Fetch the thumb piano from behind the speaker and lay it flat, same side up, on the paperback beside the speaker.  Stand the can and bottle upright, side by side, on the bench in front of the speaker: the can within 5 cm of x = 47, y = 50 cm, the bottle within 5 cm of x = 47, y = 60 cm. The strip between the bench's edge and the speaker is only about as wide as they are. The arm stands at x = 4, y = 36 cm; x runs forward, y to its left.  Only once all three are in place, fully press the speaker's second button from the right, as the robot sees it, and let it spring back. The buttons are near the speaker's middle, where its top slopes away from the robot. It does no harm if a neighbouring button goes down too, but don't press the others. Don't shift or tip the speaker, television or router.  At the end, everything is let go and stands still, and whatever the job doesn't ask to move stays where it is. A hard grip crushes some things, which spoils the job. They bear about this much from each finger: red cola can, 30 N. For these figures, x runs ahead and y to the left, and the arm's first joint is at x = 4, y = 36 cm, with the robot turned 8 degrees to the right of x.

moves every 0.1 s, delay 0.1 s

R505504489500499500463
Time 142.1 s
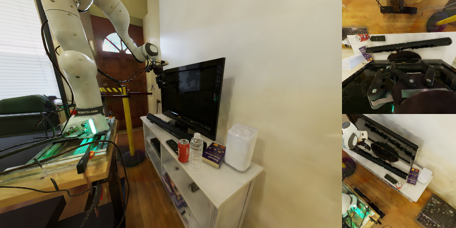C516 R481512473516598493453514587088e399399397

R510508478500499501463
R516513466501498501464
R520515458501497502474
R520516454501496502484
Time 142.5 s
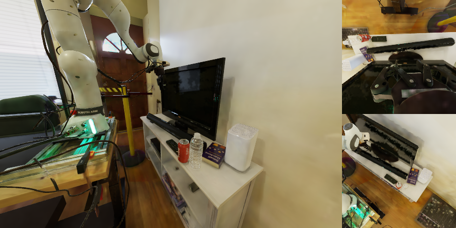C516 R485515467515599492452514587057e399399396

R518515455502496502493
R516514456502496502500
R515513457502496501500
R515512457502496501500
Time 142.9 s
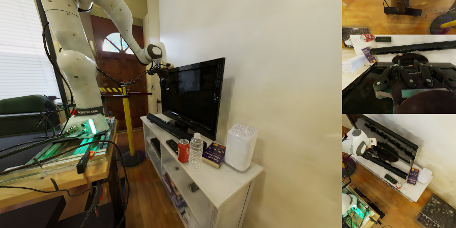C516 R491521453512599493450513586050e401399394

R515512457502496501500
R515513457502497502500
R516513457502497502500
R516514458502496502500
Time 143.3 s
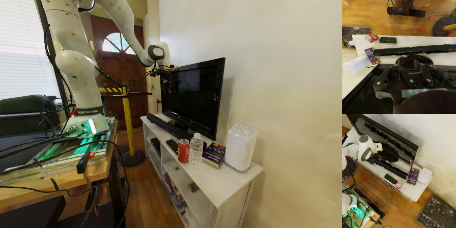C516 R496525440511599493448511585050e402399393

R517516458502496502500
R518517459502496502500
R518517459503496502500
R519517460503496502500
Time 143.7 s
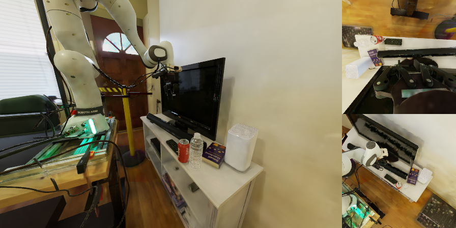C516 R502529427509599494445510583050e406399392

R519517460502496501500
R519517460502496501500
R519517460502497502500
R520517460502497502500
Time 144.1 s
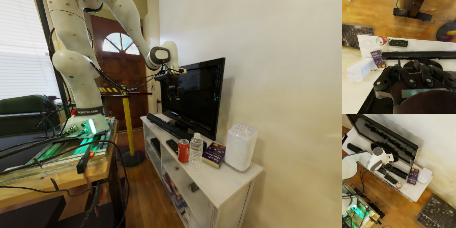C516 R507534414507600496443508582050e411400391

R522516460502496502500
R524516460502496501500
R525516460502496501500
R526517460501496501500
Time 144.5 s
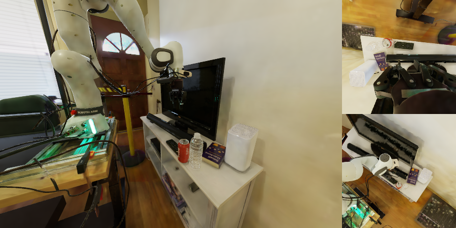C516 R511539402506600497441506580050e417402389

R526517460501496502500
R526517460501496502500
R526517460502497502500
R526517459502497501500
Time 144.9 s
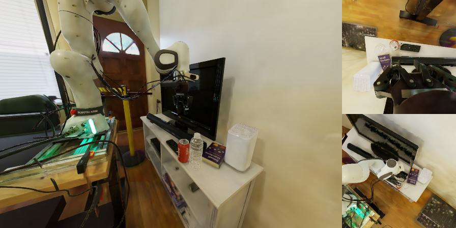C516 R517544389503600497439504579050e424404388

R526517459502497501500
R527517458501496501500
R526517460501496501500
R521513471501497501500
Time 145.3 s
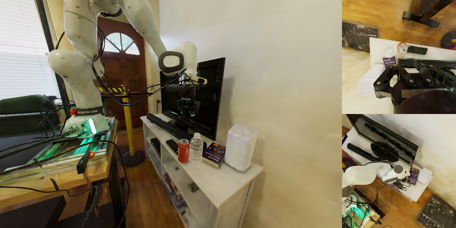C516 R523548377502600498437503578050e431408386

R519512475502497501500
R516510479502497501500
R515508480502497501500
R513507481
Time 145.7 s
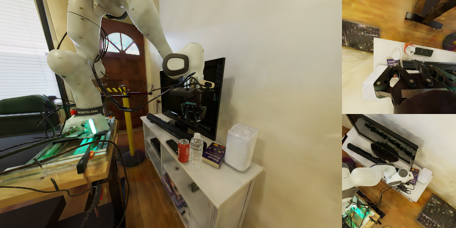C516 R527552369502600499435502576050e436411384

R509505487
R508504490
R507503491
R506502491501499502500
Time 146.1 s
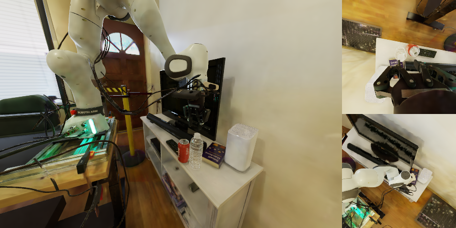C516 R529553366502600499435502576050e439413382

R506502490501499502500
R506503490502498502500
R506503489502498502500
R505503491
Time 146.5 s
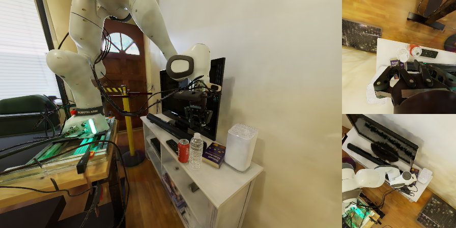C516 R530554363501600499435502576050e441414382

R503501494
R502500497
hold
hold
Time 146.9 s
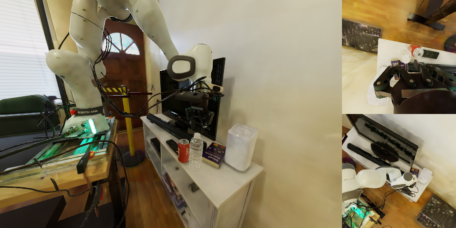C516 R531555362501600499434502575050e442415381

hold
hold
hold
hold
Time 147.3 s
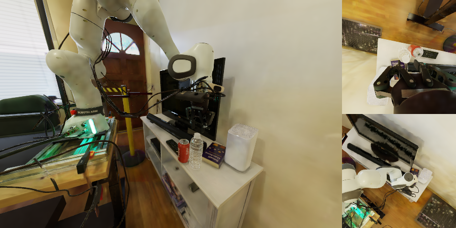C516 R531554361500600500434500575050e442415381

hold
R500501502
hold
hold
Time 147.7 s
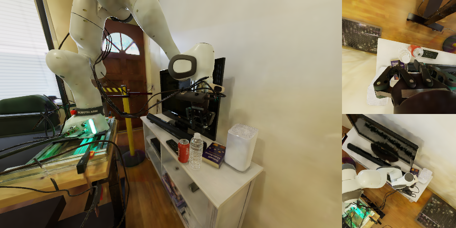C516 R531555362500600500434499575050e442415381

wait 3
R502507500
R504514501
R505519501
R506522500
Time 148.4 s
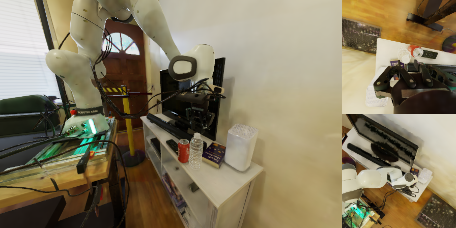C516 R531557362499600501434498575050e443416381

R506520499
R505516499
R504510499
R504505499
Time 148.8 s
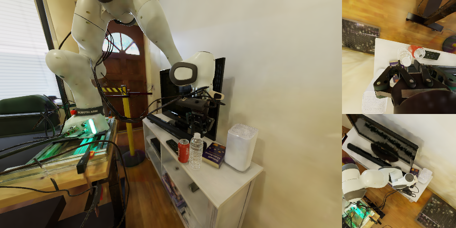C516 R531562362498600501434498575050e446419380

R504502499
R504500499
R504500499499500498465
R503501500499500498465
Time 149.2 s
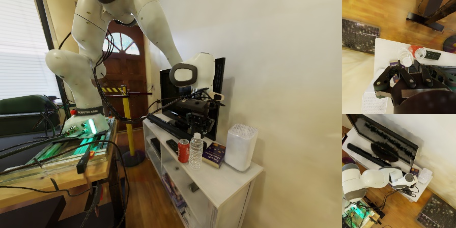C516 R532562362499600501434499575048e447419380

R501501500499500499468
R500501500500500500477
R499501500500500500486
R498501500500500500487
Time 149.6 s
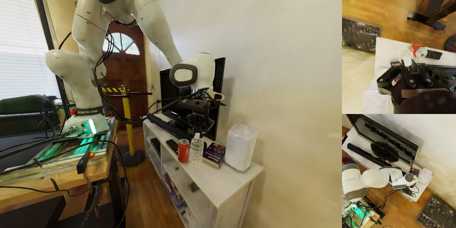C516 R532562362500600500434500575028e446419380

R495491501500500500487
R493482501
R492460501
R491440501
R488421501
R485410500
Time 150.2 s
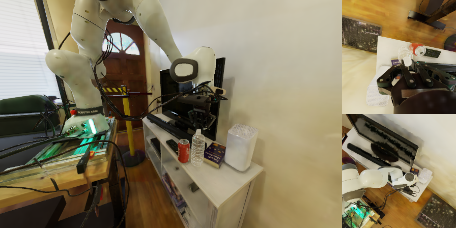C516 R534552363501600501434500575028e441415381

R483431499
R482438498
R482444498498501503490
R483461497498501503490
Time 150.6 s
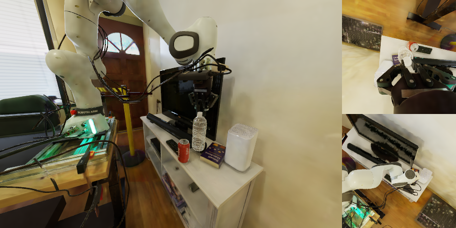C516 R533532363502600502433500574028e431408381

R486473497498502502490
R488485496498502502490
R488493496498502503490
R488495496498502503490
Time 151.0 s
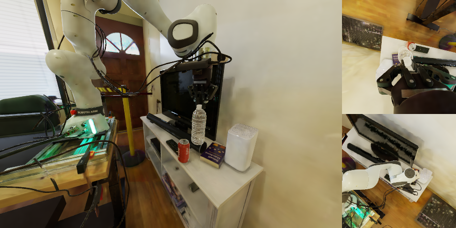C516 R533527364502600502432500574028e427406382

R489495496498502503490
R491494497498502502490
R493494499
R496495500
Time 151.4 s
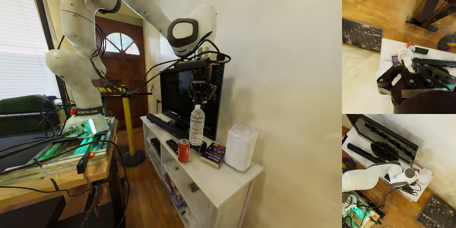C516 R530526362500600500434500575028e427406382

R498497501
hold
hold
hold
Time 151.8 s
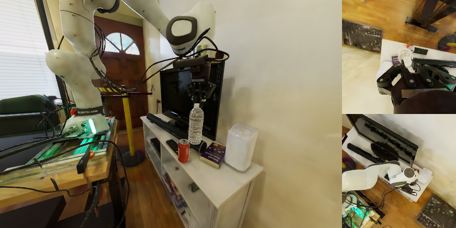C516 R530525362500600500434500575028e425405382

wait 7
R495501511
R488501521
R481501532500499500490
R476499538
R473497541500498498490
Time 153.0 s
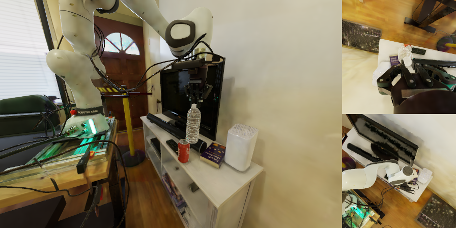C516 R526527370497600500433498574028e423404383

R472496541500498497490
R471496540500498497490
R471497539500499497490
R472498539
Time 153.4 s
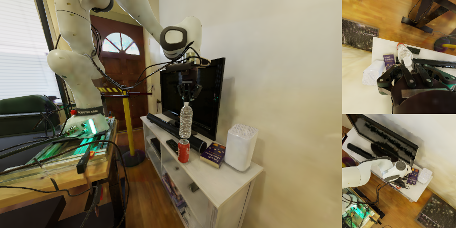C516 R519527382498600500432498573028e417402386

R472499539500499497490
R472499539
R473500538500498498490
R473501538
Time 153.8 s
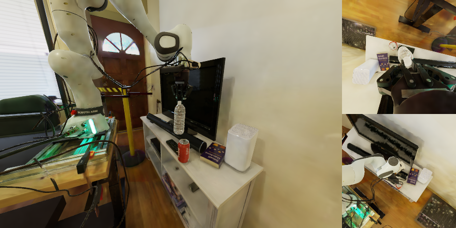C516 R511527395497600500431498572028e411400387

R474501537500499497490
R474502538500499497490
R474503538500499497490
R474503538500499497490
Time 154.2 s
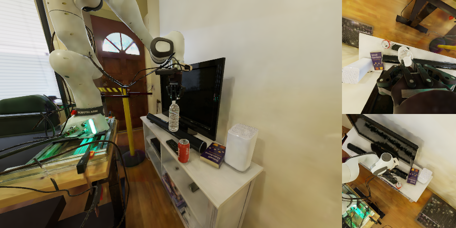C516 R503529407497600500429498571028e407399389

R475504538500499497490
R475505537
R475506537501499497490
R476506537
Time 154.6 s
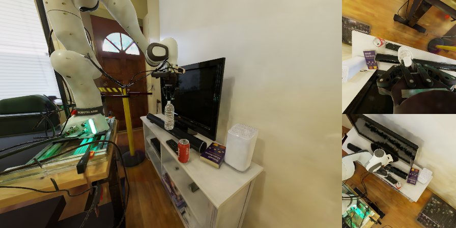C516 R496532418498600499428499569028e404399391

R476507538
R476507539502500498490
R475507539502499498490
R475508539
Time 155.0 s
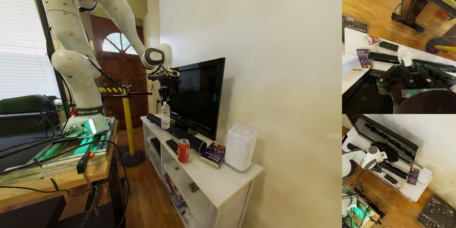C516 R489535430499600498426500568028e403399392

R475508540
R476509540502500499490
R476510541
R477511542
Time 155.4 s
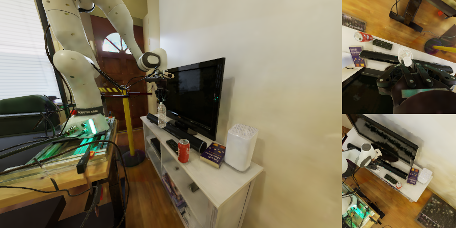C516 R481537441499600498425501566028e402399394

R477513542503500500490
R478514542
R478515542502500500490
R478515543
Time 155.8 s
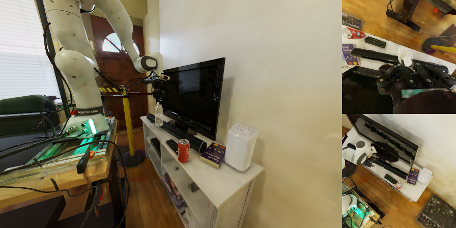C516 R473540452500600498424501566028e403399397

R478514544502499500490
R480513545
R481513546
R482513546502499500490
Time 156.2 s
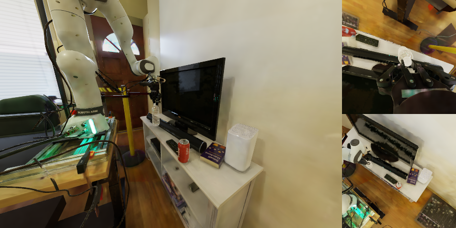C516 R465544463500600499424501564028e406400400

R481514547
R481514547
R480514548501499501490
R480514548
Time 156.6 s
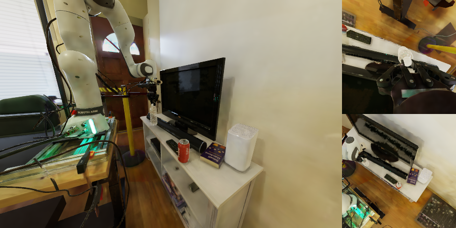C516 R458547474501600498423502563028e410402404

R480514548
R487511537
R490515533502500501490
R494517529
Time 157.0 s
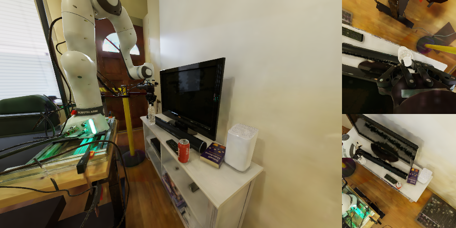C516 R453550484501600498422502562028e415405409

R495519528
R497521524
R500520519
R502518515
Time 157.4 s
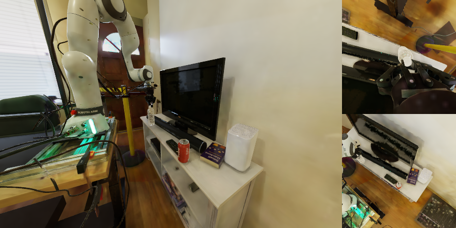C516 R451555489501600498421501562028e419407413

R503516513
R503513512
R503512511
R502511510
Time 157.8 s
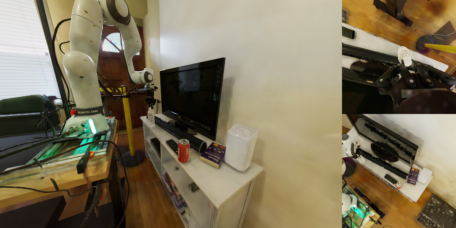C516 R451559490500600498422501562028e422410415

R502512509
R502509508
R502506508
R502504508
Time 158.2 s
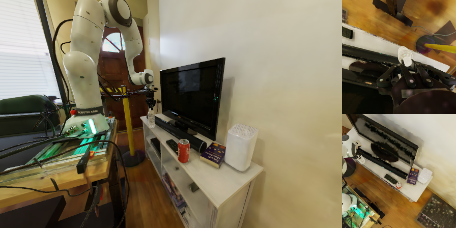C516 R451561490500600498422501562028e424411417

R502502509
R502502509
R502502507
R502502504
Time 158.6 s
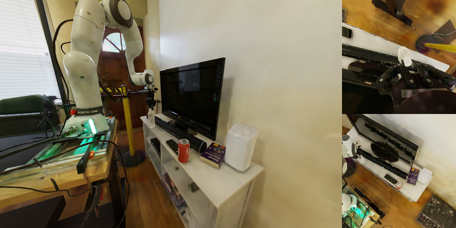C516 R451561491500600500422500562028e424411417

R501502502
hold
hold
hold
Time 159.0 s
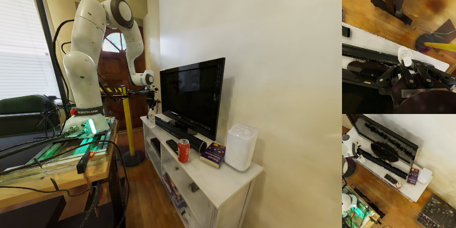C516 R451562492500600500422500563028e425412418

hold
R499500499500500500522
R499500499500500500522
R499500499500500500522
R500500499500500500514
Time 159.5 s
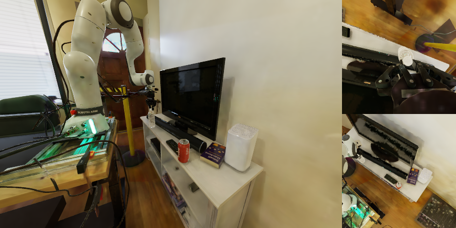C516 R451562492500600500422500563046e425412418

R500484499500500500505
R500470499
R510463493501501500537
R520461485500501499537
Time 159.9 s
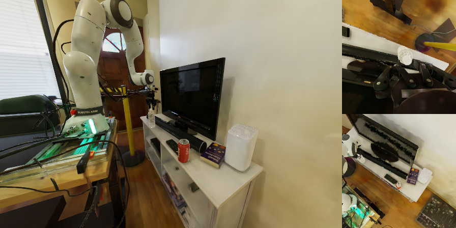C516 R452559494500600502423499564053e424411416

R530475475500502499535
R534490469500502499526
R534502466501503500517
R535509467502503500508
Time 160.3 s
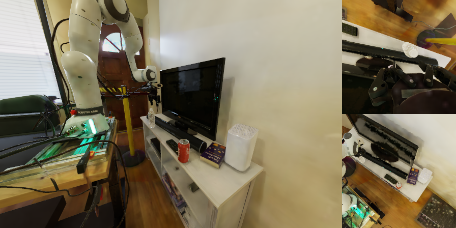C516 R463554488503600502426500567088e423409412

R536511469503502499500
R536513472503502499500
R537515474503502499500
R537516475503502499500
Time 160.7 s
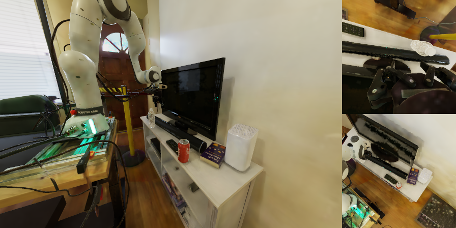C516 R474557480505600505430500572087e426410410

R538516475503502499500
R539516476503502499500
R540515477503501499500
R542515479503501499500
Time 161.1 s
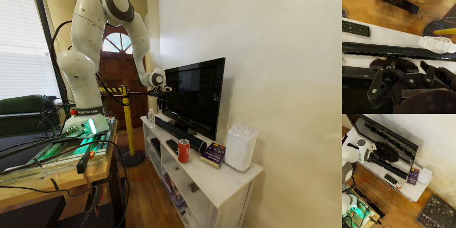C516 R485562471507600507434499575087e432412409

R543516479503501499500
R543516480503502499500
R543517480503502499500
R543517480503502498500
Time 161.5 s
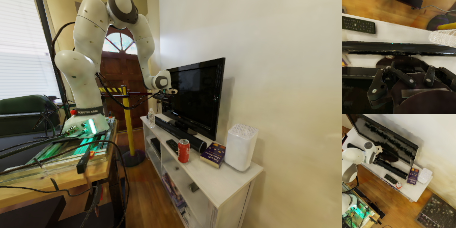C516 R497566464509599510438498578087e439416407

R543518480503502498500
R542518481503501498500
R531514487
R527516492502499500500
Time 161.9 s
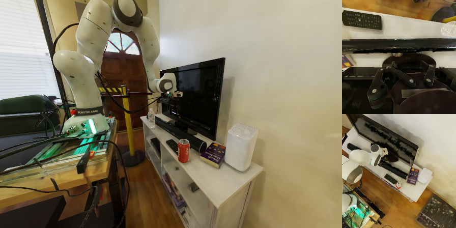C516 R508571458511599512442497581087e445421405

R522517496
R521517498501499500500
R519516498
R515512499
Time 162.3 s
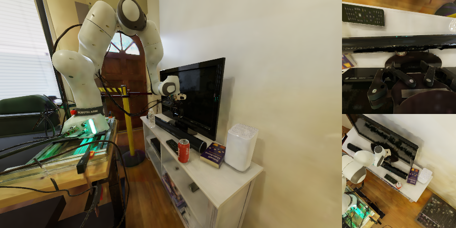C516 R513576457511599512443496582087e449425405

R512510500
R510509501
R509509501501497499500
R509510501501497499500
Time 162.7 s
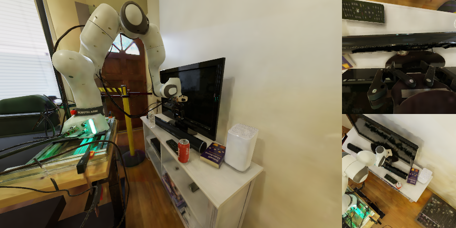C516 R515579457511599512443496582087e452428405

R508510500
R508510500
R508508501
R507505501
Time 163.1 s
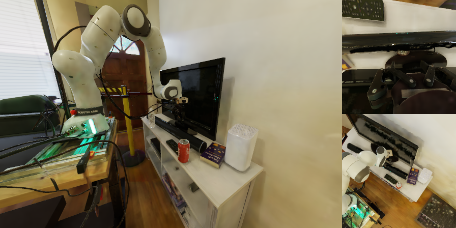C516 R516581457511599513443496582087e454430406

R505502501
R504500500
R504500499
R503500499
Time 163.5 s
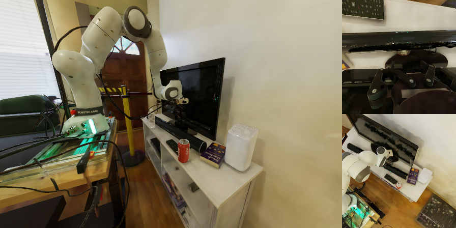C516 R517582457511598513442496581087e454431406

R502500499
hold
hold
hold
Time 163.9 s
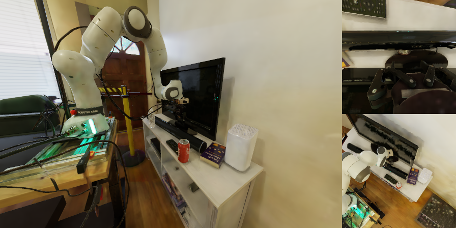C516 R518582457512598513441496581087e455431406

hold
R500510501
R500521502
R501532503499501501500
R501539504
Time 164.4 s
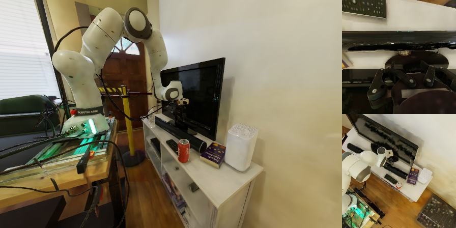C516 R518586457511599513441496581087e456434407

R502531505
R504529506
R505525505
R505523504
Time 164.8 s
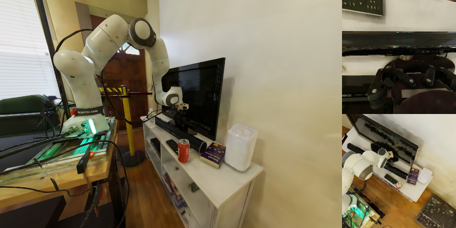C516 R518595458510599512440496580087e459441410

R504521504
R503518503
R502515503
R502513503
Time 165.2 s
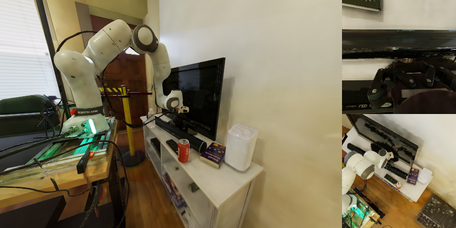C516 R518601458510599512440496580087e461445412

R501509503
R500508502
R500508501
R499509501
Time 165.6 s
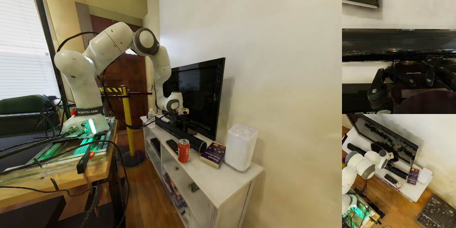C516 R518604458510599512440496580087e462448412

R499507501
R500504502
R500502502
hold
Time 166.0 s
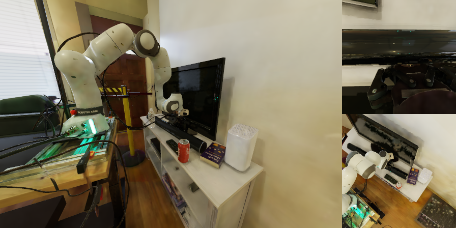C516 R518606458510599512440496580087e463449413

hold
hold
hold
hold
hold
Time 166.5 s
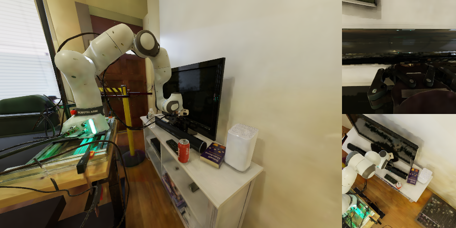C516 R518606458511599512441496581087e463450413

hold
hold
hold
hold
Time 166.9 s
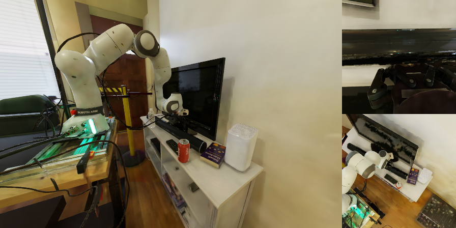C516 R518606458511599512442496581087e463450413

R500500500500499501460
R500500500500500501460
R500500500500500501461
R500500499500500501471
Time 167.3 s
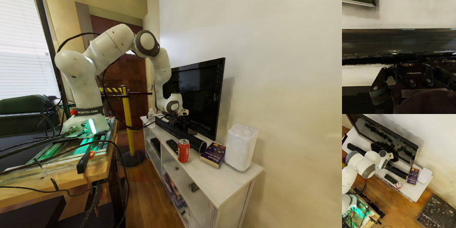C516 R518605458511599512442497581070e463450413

R499500499500500501477
R499500499500500501477
R504499503501500499477
R510498507503500497490
R514496510504500495490
R516495512506500493490
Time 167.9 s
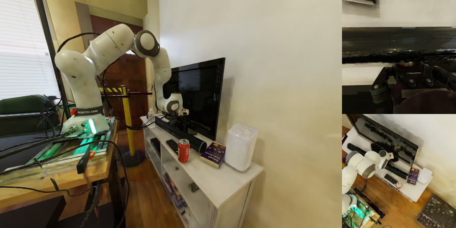C516 R520605459513598513441496581070e463450413

R512492510506500493490
R509489506505500493490
R504478502504500494490
R499467499503500495490
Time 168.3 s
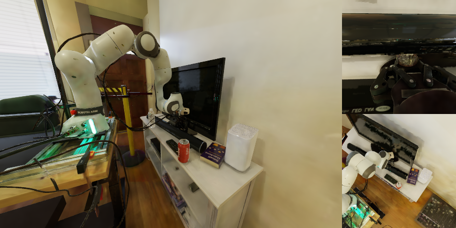C516 R524603462519596519441496581070e463450413

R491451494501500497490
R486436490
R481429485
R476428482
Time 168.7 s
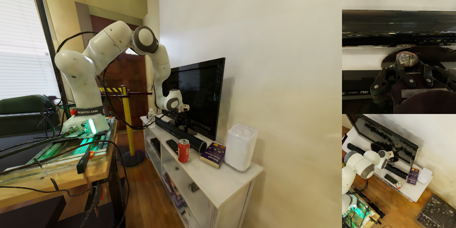C516 R525591463523595521441496581068e460442411

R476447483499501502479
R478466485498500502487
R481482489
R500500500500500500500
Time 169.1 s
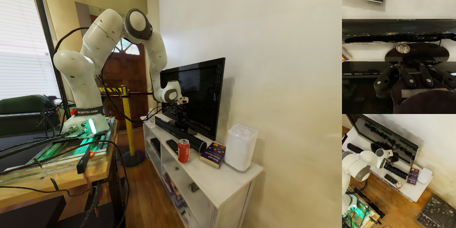C516 R522580460523595521441496581047e455432408

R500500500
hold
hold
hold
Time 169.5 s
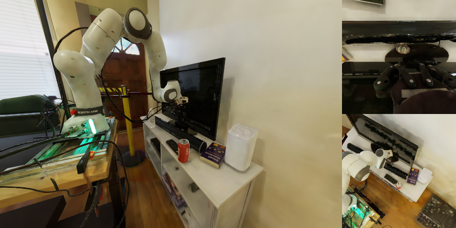C516 R522580460523595521441496581047e455432408

hold
R502510500499503501540
R503521501497506503540
R504534501496509504539
R505542503495511505530
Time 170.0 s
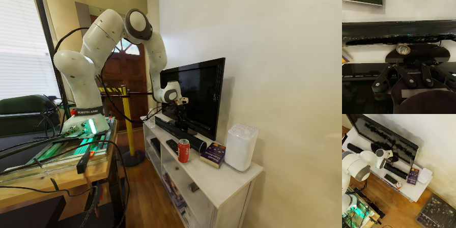C516 R522583459522596519445496583067e456435410

R505544505495510505521
R505540505496507503512
R505534503497505502500
R504528501498503501500
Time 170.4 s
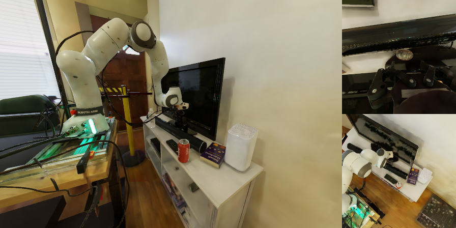C516 R522595460519597514451497587087e458442415

R503522500498502501500
R503517500
R502514500
R502511501
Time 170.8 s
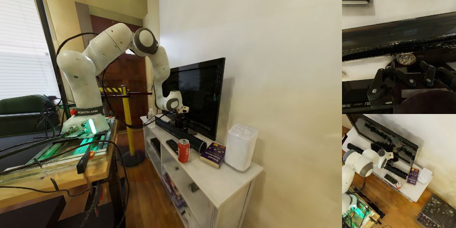C516 R523601460518597513452497588087e460447416

R500510501
R500510500
R499510500
R500508500
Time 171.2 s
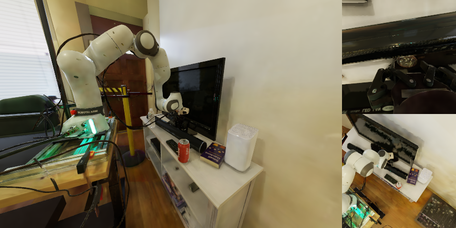C516 R522604460518598513452497588087e461449417

R500505501
R501503501
R502501501
R502501501
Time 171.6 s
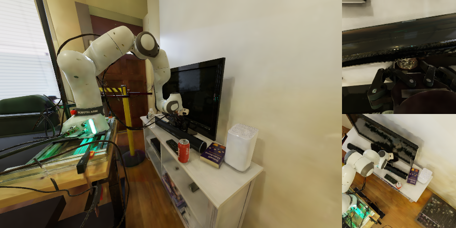C516 R522605460518598513452497588087e461450418

R501501501
hold
hold
hold
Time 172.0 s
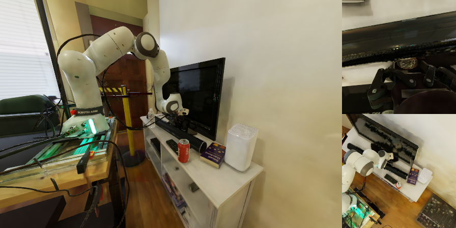C516 R522605460518597512453498588087e461450419

hold
hold
hold
hold
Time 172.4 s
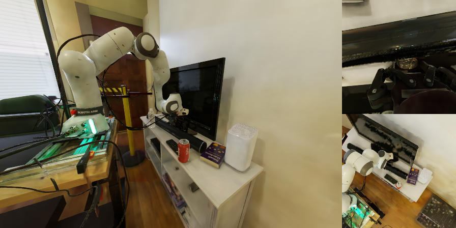C516 R522605460519597512453498588087e460451419

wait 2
R500501500
R500502500
R500502500
hold
R501501501500500500460
R501501501500500500460
R500501501500500500462
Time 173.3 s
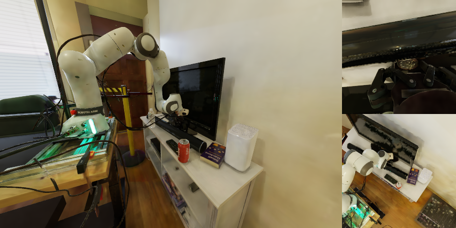C516 R522605460519597512453498588076e461451419

R500501500500500500472
R499501500500500500476
R499501500500500500476
R500498500500500500476
R500496500
R500494500
R500492500
R500488500
R499484500
R498471499
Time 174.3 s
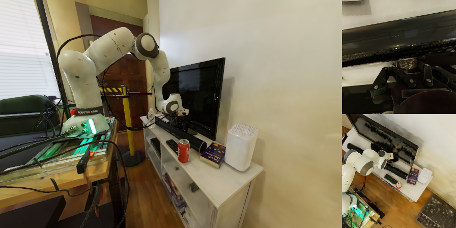C516 R523605460519597512453498588072e460450419

R496459498
R491443495
R485432491
R479429487499500503490
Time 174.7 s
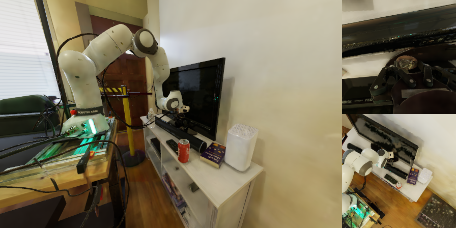C516 R525595461522597514453498588072e458444417

R476430484498500503490
R476448484498499503490
R478466486498499503490
R481481488498499503490
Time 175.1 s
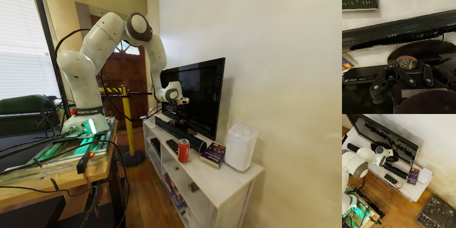C516 R523580460522597514454498589072e453433413

R484490490498499503490
R487492492498499503490
R489492493
R492491495
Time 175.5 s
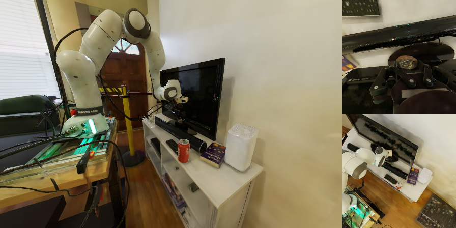C516 R520580458520597513453498588072e451430412

R495491496
R497494498
R499498499
hold
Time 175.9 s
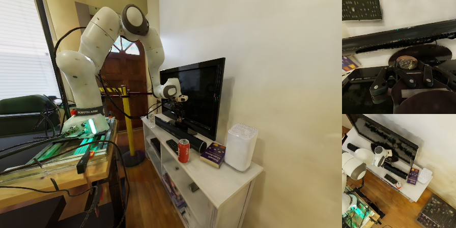C516 R519577457519598512453498588072e450428411

R501502501
R502502501
R502502501
R502502501
R502502501
R502502501
R502502501
R502502501
R508503491500504500490
R514503480500507500490
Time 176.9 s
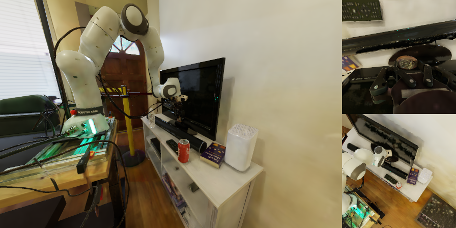C516 R519577457518598512453498588072e450427410

R520503469500511500490
R524504463500514500490
R525504461500516501490
R525504462500516501490
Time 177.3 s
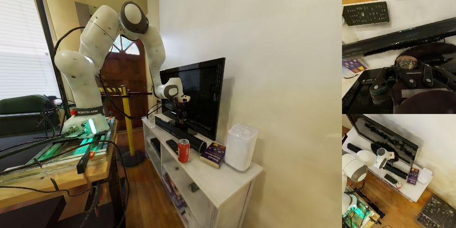C516 R524577446519598510462498593072e451427407

R525504463500517501490
R525504463500517501490
R525504464500517501490
R526504464500517501490
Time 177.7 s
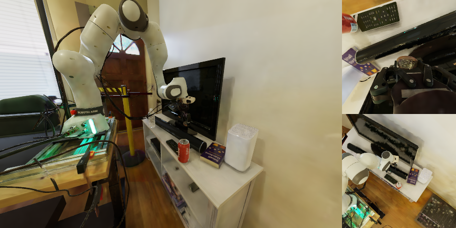C516 R531578434520598507475498597072e453428402

R526505464500517501490
R526505463500518501490
R526505463500518501490
R526505463500518501490
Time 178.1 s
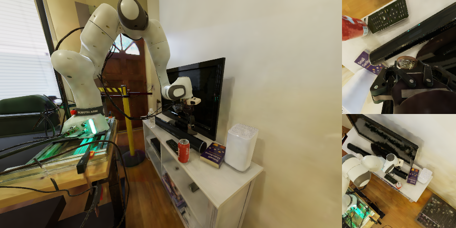C516 R538578421519598504490498599072e455429398

R526505463500517501490
R527505463500517501490
R527505463500517501490
R527506463500517500490
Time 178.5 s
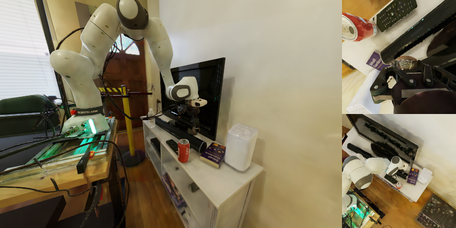C516 R544578409519598500504499600072e457431395

R527506463500517500490
R527506464500517501490
R527506464500518501490
R528506463500518501490
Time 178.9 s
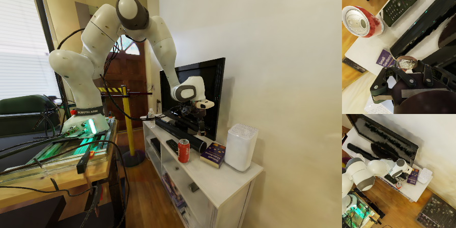C516 R551579397518598498519499598072e459434392

R528508463499517501490
R528510463499517500490
R527520469500515500490
R525530474500513500490
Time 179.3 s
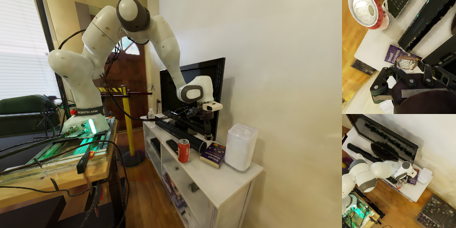C516 R557580385516598494532500595072e462439389

R520538483500509500490
R517540490500506500490
R513534495500505500490
R512528498500504499490
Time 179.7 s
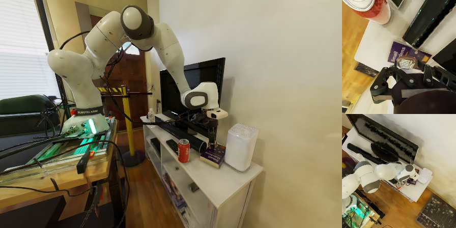C516 R560589380515599494537500593072e466446387

R511522500500504498490
R510519500500504498490
R510516500500503498490
R509514499500503498490
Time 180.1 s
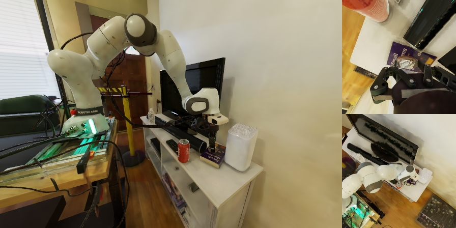C516 R561595380514599494537501593072e468451387

R508513499500503498490
R506513500500503498490
R505513500500503497490
R505512501500503497490
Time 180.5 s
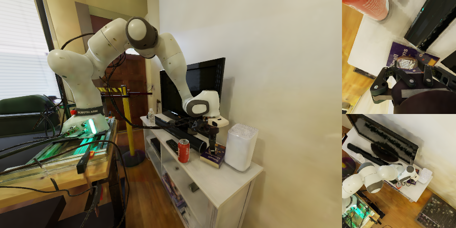C516 R561598379514599494537501593072e469454387

R505509501500503497490
R506506501500503498490
R507504501500503498490
R507503501500503497490
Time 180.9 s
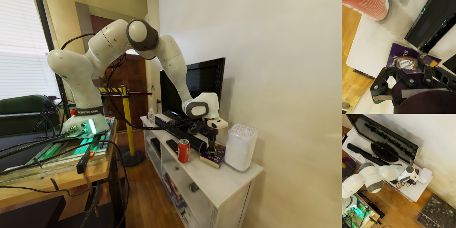C516 R561599379514599494537501593072e470455387

R506503501500503498490
R504503501500503498490
R503503501
R502502501
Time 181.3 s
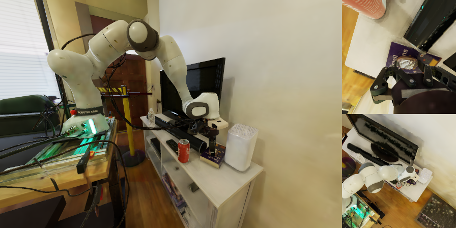C516 R562600379515599494540500592072e470456387

hold
hold
hold
hold
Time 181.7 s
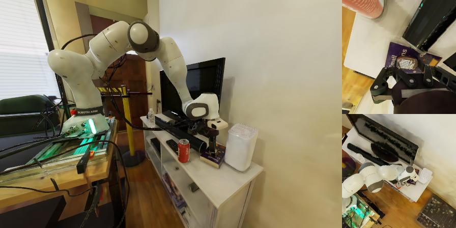C516 R562600380516598493540500592072e470456387

hold
hold
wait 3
R499499500500500500515
R499499500500500500515
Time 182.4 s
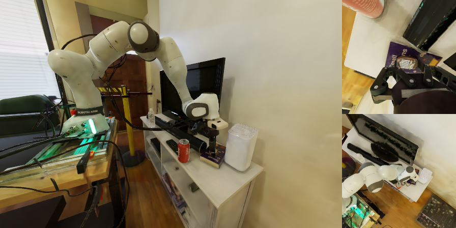C516 R562600379516598493540500592072e470456388

R499499500500500500515
R499499500500500500509
R498487500
R497474501
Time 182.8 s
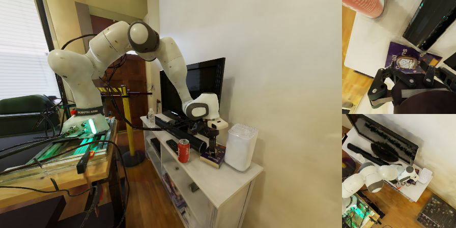C516 R562600379516598493540500592087e470455388

R489460500500496501500
R479449500500493503500
R466451498500487505500
R455456496500482507500
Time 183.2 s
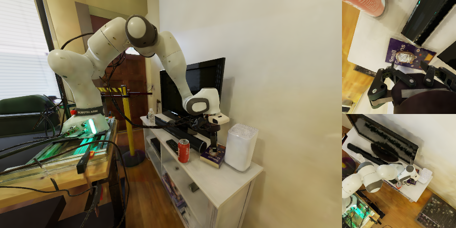C516 R563590379518598493537499593087e467448387

R448463495500478508500
R445468495500476508500
R444472495500475508500
R444473496500475508500
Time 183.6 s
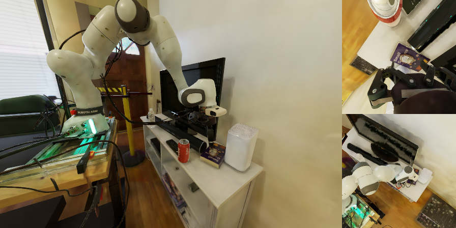C516 R552582378514599496519501598087e461437383

R443476496500474508500
R443479495500474508500
R443482495500474508500
R446485495500476507500
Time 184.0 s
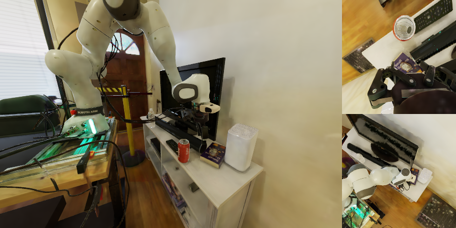C516 R538578376508600499497502600087e456429379

R458488496500481505500
R462489497500483504500
R467490497500484504500
R470491497500485503500
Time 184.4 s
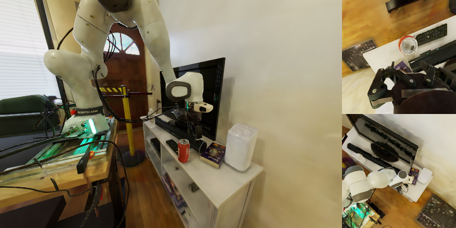C516 R528577375504600500482501598087e452425376

R474491497500487503500
R480491497500489502500
R483491498500490501500
R485491498500491501500
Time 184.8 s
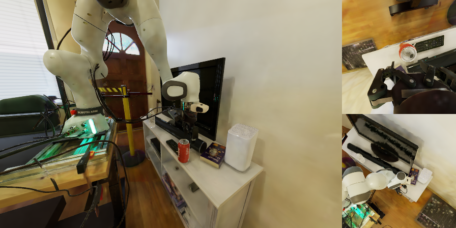C516 R523577375502600500474500596087e450423375

R485491498499491501500
R485491498499491501500
R485491498500491501500
R487491498500492501500
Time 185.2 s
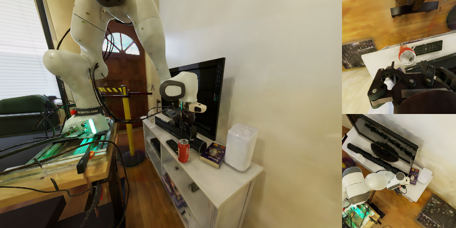C516 R520577375500600500469500595087e449422375

R490491497500493500500
R493491498500494500500
R495491499500495500500
R496492499500495500500
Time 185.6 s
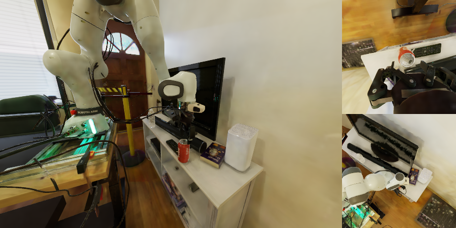C516 R518577374500600500467500594087e448421374

R496492499500495500500
R496493498500496500500
R496495498
R497497499
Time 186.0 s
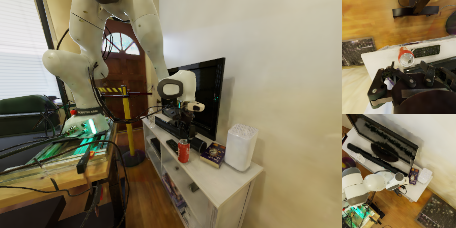C516 R517575374501600501464500593087e447420374

hold
hold
hold
hold
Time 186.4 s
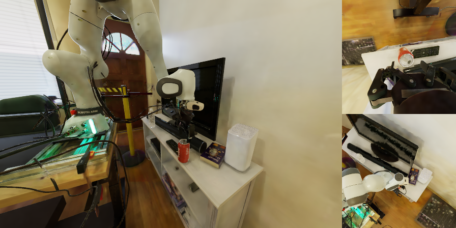C516 R517574374500600501463500593087e446420373

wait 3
R504510500
R505520501
R506529501
R508536501
R510535501
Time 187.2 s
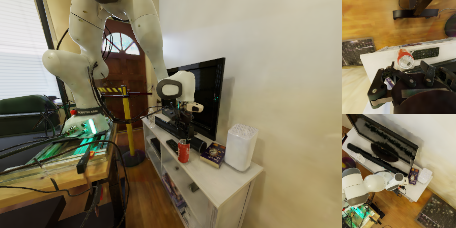C516 R516578374498600501462499592087e448421373

R510531501
R510523501499502498500
R510516500499502498500
R510511500499503498500
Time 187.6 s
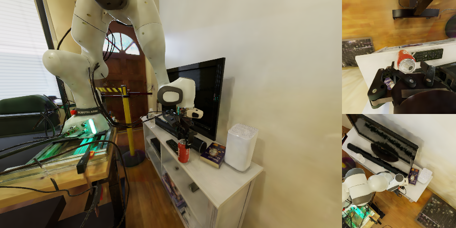C516 R516584375498600501461498592087e451425373

R510508500499503497500
R509508500499503497478
R508508500499503498478
R506508501499502499480
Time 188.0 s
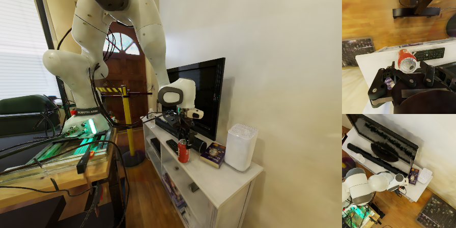C516 R517584374499600500462499593075e452426373

R505506501500501499490
R503504500
R500504499
R496494499
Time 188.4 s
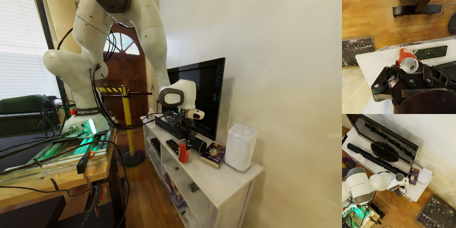C516 R518585375500600500463500593065e453427374

R493485500
R492468500
R490451500
R488453500
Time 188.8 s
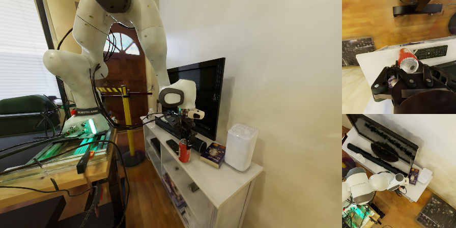C516 R519583375501600500463500593065e452425374

R485461500
R484473501
R483483502
R485487503
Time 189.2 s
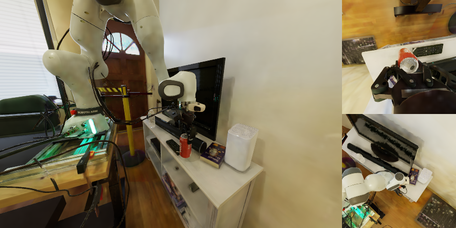C516 R519576374501600499464501593065e447421374

R489488502
R494489500
R498492499
R500496499
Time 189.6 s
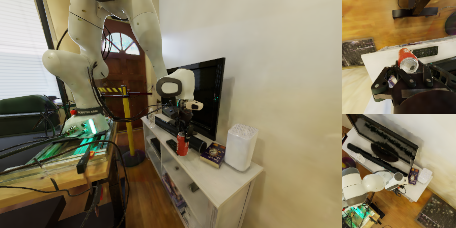C516 R516573375500600500464500593065e445418374

hold
R501502501
R502503501
R502503501
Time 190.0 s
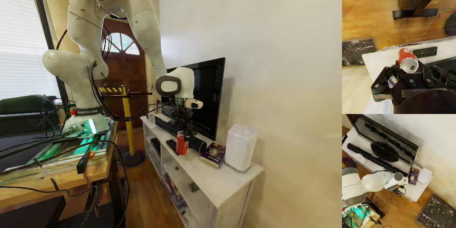C516 R515573375500600500463500593065e444418374

R502503500
R502503500
R502503500
R502503500
R502503500
R496503511500497500500
R490503522500494500500
R484502534499491500500
R479501541499489499500
R476499543499488498500
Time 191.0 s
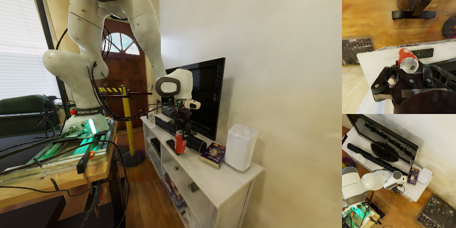C516 R512574383498600501457498590065e445418377

R475496542499489498500
R474493539499489497500
R475491538498490497500
R474491539498490497500
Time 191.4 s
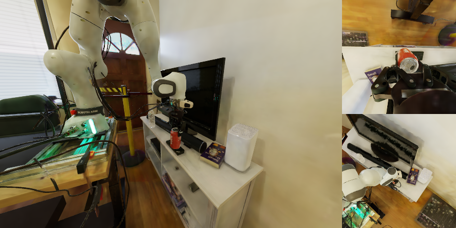C516 R505576396498600502445497583065e444417381

R474491540498491497500
R474491540499491497500
R475491540499491497500
R475491539499490497500
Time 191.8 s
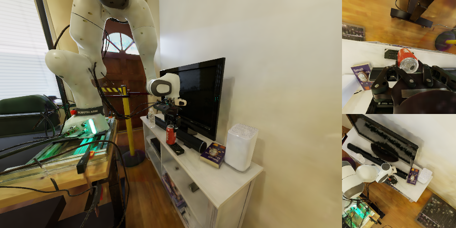C516 R498576409498600501435498576065e443415387

R475491540499490497500
R475492540499491497500
R475492540499491497500
R476492540499491497500
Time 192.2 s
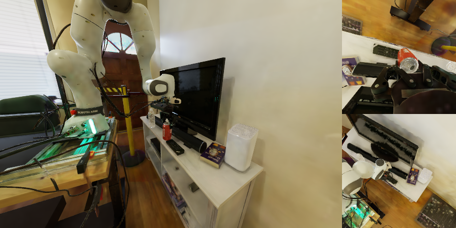C516 R491576422497600500427498568065e441415392

R476492540500491497500
R476492540500491497500
R476492540500490497500
R477492540500490497500
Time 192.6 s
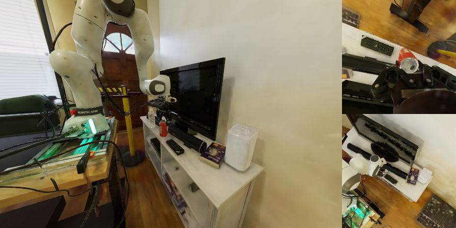C516 R484576435497600500419498559065e440415398

R477492541500491497500
R477493541500491497500
R477494541500491497500
R478494541500490497500
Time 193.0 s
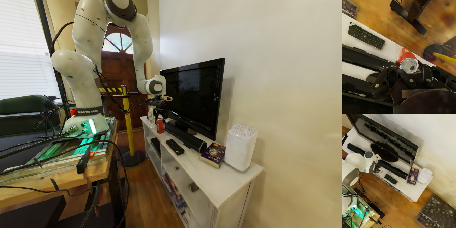C516 R476576447498600500413498549065e438414403

R480495542500490497500
R481496543499491498500
R481497542499491498500
R488499530499494498500
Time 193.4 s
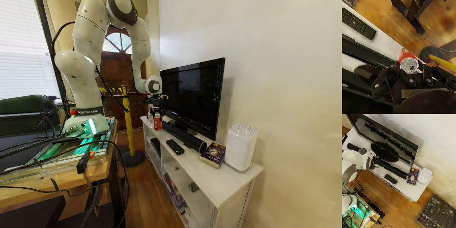C516 R469575460499600501407499538065e436415408

R491505527499495499500
R493511523499496499500
R494513523499497499500
R497517519
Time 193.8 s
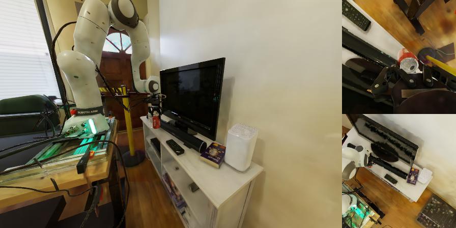C516 R465576467499600501405498532065e436416412

R500518513
R504518508
R505516506
R505514506
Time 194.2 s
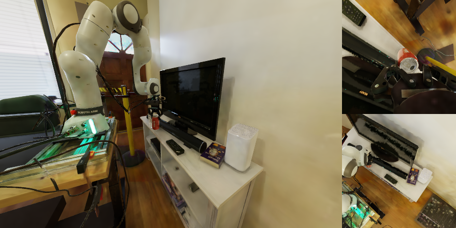C516 R464580469498600500405498530065e438419416

R504513506
R503512506
R503512505
R503509505
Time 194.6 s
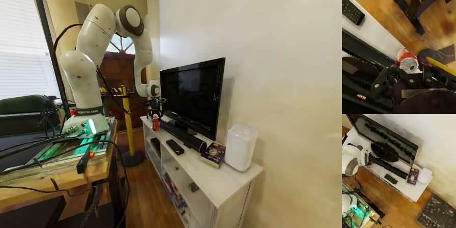C516 R464583470498600499405498530065e440422418

R503507505
R503504505
R503502505
R503502504
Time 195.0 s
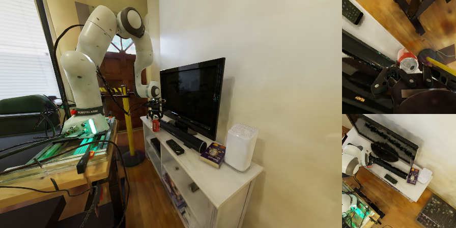C516 R464585470498600499405498530065e441423419

R503501504
R502502503
R501501502
hold
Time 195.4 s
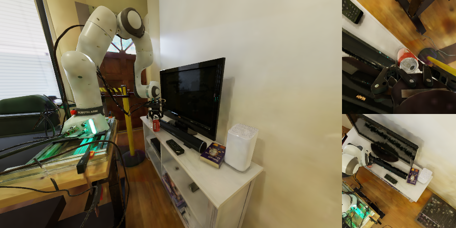C516 R465585471500600500405500531065e441423419

hold
hold
hold
hold
R500500500500500500517
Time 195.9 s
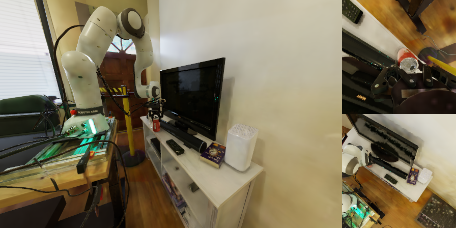C516 R465585471500600500405500532065e441423420

R499500500500500500517
R500500500500500500515
R500500500500500500506
R500485500
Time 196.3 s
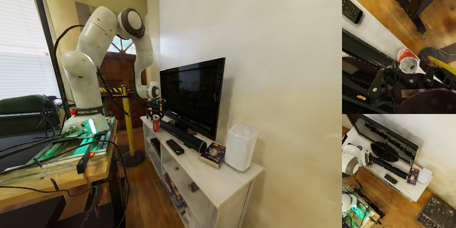C516 R465585471500600500405500532082e440423419

R500470500
R506456497499503500500
R513445491498505500500
R524454482498509500460
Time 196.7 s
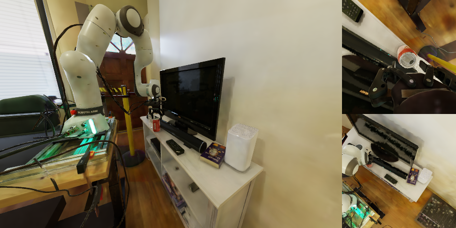C516 R468578474501600502407500536082e439420416

R531467475498513501460
R535483472498515502460
R536493474498516502460
R538499478498514502460
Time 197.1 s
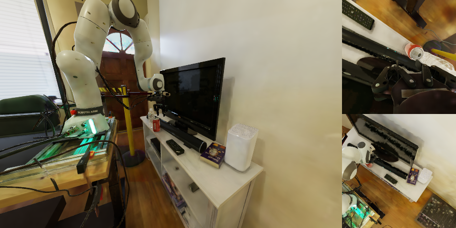C516 R479571468502600501413501550052e437416410

R541503482498513502460
R541509484499511503460
R539514486499510503468
R527513491499506504477
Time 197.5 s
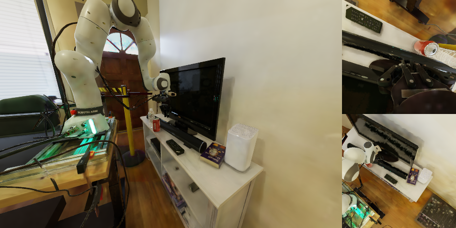C516 R492571462503600501420502560014e441418408

R523515493499504504486
R519514494499502504500
R518513494500501503500
R516511494500500503500
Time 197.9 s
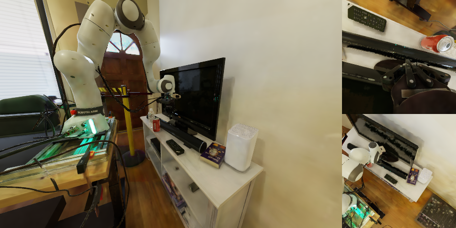C516 R500575460503600500423502564001e446422408

R511508495500499503500
R509507496500498503500
R507506496499498503500
R507506496499498503500
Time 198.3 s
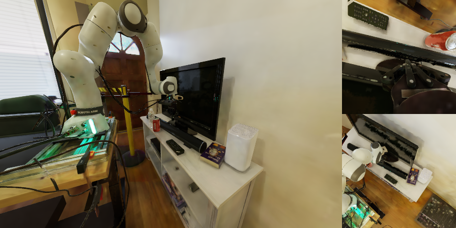C516 R503578459503600501424502565001e448425408

R507506495499498503500
R507506495499498503500
R507506494499498503500
R505505495499498503500
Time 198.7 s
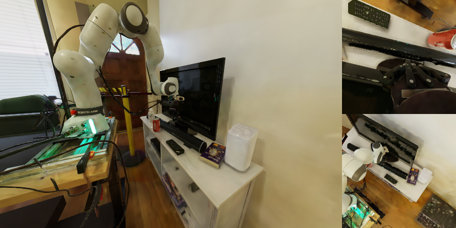C516 R506579459503600500424502565001e450426408

R503503496500498503500
R501502496500497503500
R499501497500497503500
R498500497499498503500
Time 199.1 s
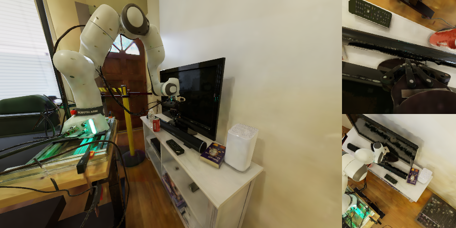C516 R507580458503600500424502565001e451427408

R498500498499498503500
R498500499500498503500
R498499500
hold
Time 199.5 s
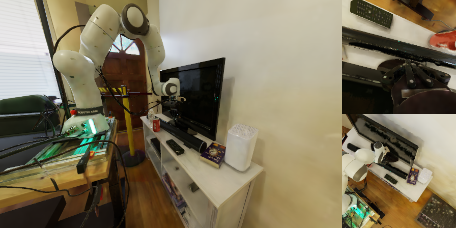C516 R507580457501600500422501563001e451427407

hold
hold
hold
hold
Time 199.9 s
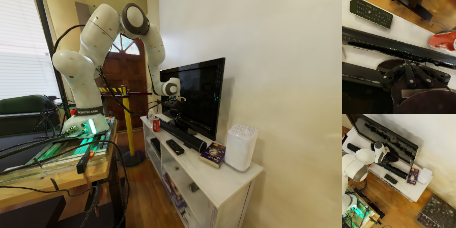C516 R506580457500600500422500563001e451428407

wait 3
R499507501
R498512502
R499513502
R500513502
R502513503
R503511502
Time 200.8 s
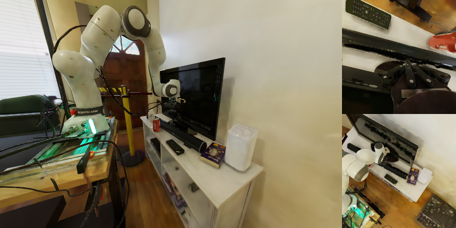C516 R505583457497600500422498563001e453429407

R504510502
R504508501500500497500
R504507501500500496500
R504506501500500496500
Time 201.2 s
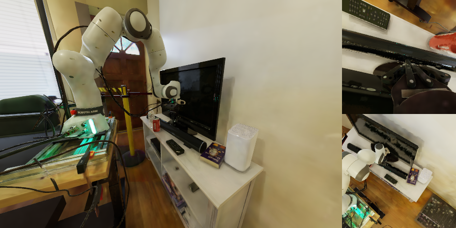C516 R504586457497600500422498563001e454431408

R504505501500500496500
R504505501500500497500
R504504500500500497500
R504504500500500497500
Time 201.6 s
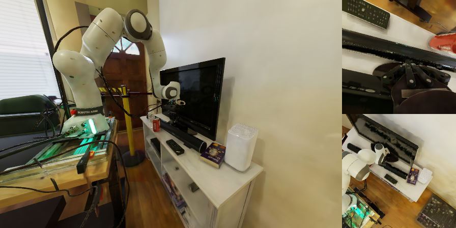C516 R504586457497600500422498563001e454432408

R504505500500500497500
R505506501500500497500
R505506501500500497500
R505506501500500497500
R504505501500500497500
R504505500500500497500
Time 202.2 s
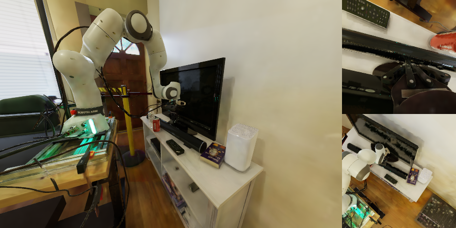C516 R505587458497600500422498563001e454432408

R503504500499500497500
R503504500499500497500
R502504500
R501503500
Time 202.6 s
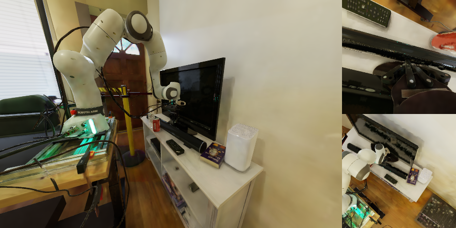C516 R506587458499600500422499562001e454432409

R500503499
R499502499
R499502499
R499502499
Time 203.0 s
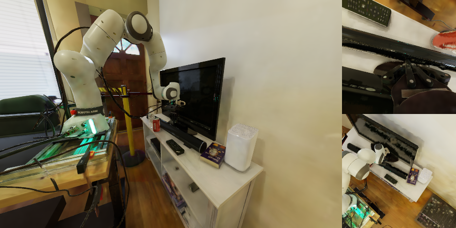C516 R506588458500600500422500563001e454433410

R499502499
R499502499
R499502499
R499502499
R499502499
R499491499
R499480499
R494463496500500500540
R490445493500500500540
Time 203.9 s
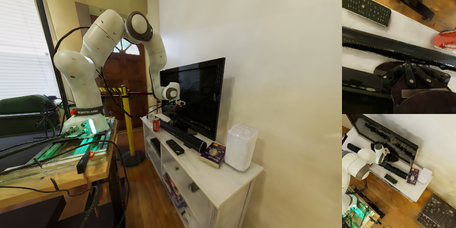C516 R506587458500600500422500563003e453431409

R482429489500500501540
R476419484500500501540
R477433484499499501540
R477441483499498500540
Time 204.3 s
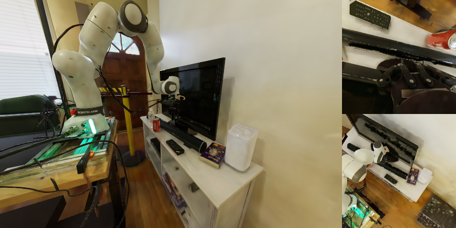C516 R504572457501600501424500565038e447423405

R476448483499498501540
R480460487500498501540
R484469489499497501532
R488477491499497501523
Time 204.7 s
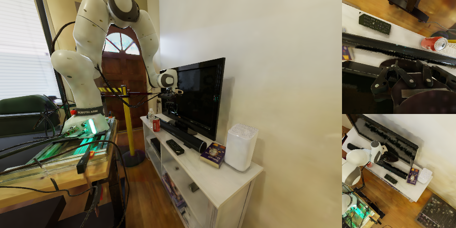C516 R501564455501600500424501565073e440416402

R490482493500497501515
R492484494500498501506
R493483495
R495484495
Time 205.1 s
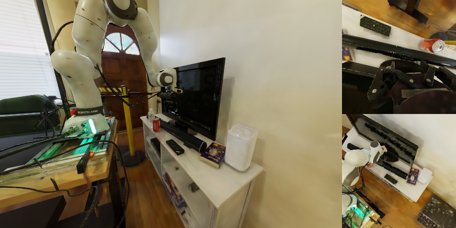C516 R499563454500600500424500565087e438414402

R497486497
R498491498
R499496499
hold
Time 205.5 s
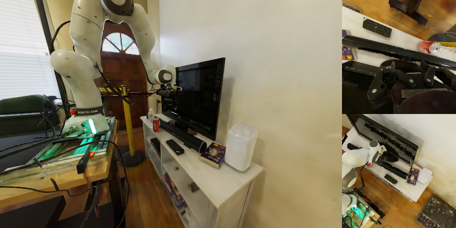C516 R498559453500600500423500563087e435412401

R501503501
R502503502
R502503502
R502503502
R502503502
R502503502
R502503502
R503503502
R503502502
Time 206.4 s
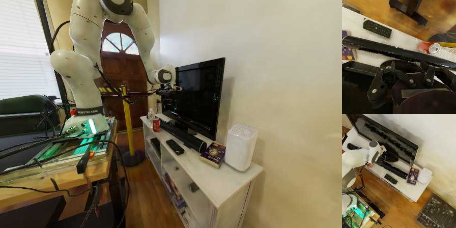C516 R497559453500600500423500563087e434411401

R503501502
R503501502
R502500502
R502500501
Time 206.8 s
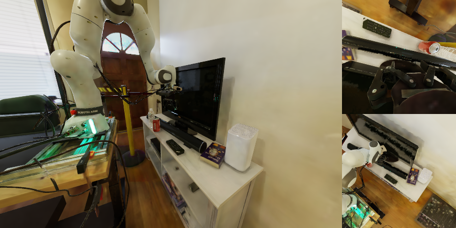C516 R498559453500600500423500564087e435412401

hold
hold
hold
hold
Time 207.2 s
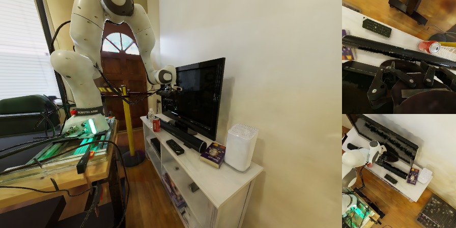C516 R498559453500600500423500564087e435412401

hold
hold
hold
hold
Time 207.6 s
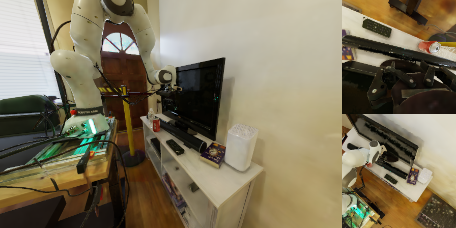C516 R498559453500600500423500564087e435412401

hold
hold
hold
hold
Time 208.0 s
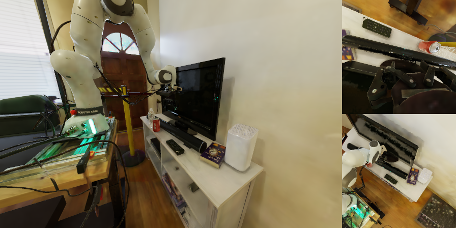C516 R498559453500600500423500564087e435412401

hold
hold
hold
hold
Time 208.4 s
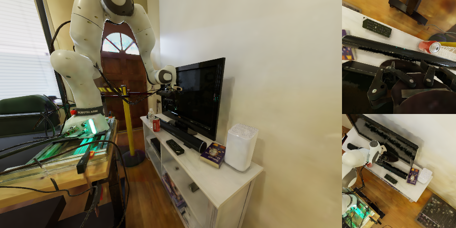C516 R498559453500600500423500564087e435412401

done
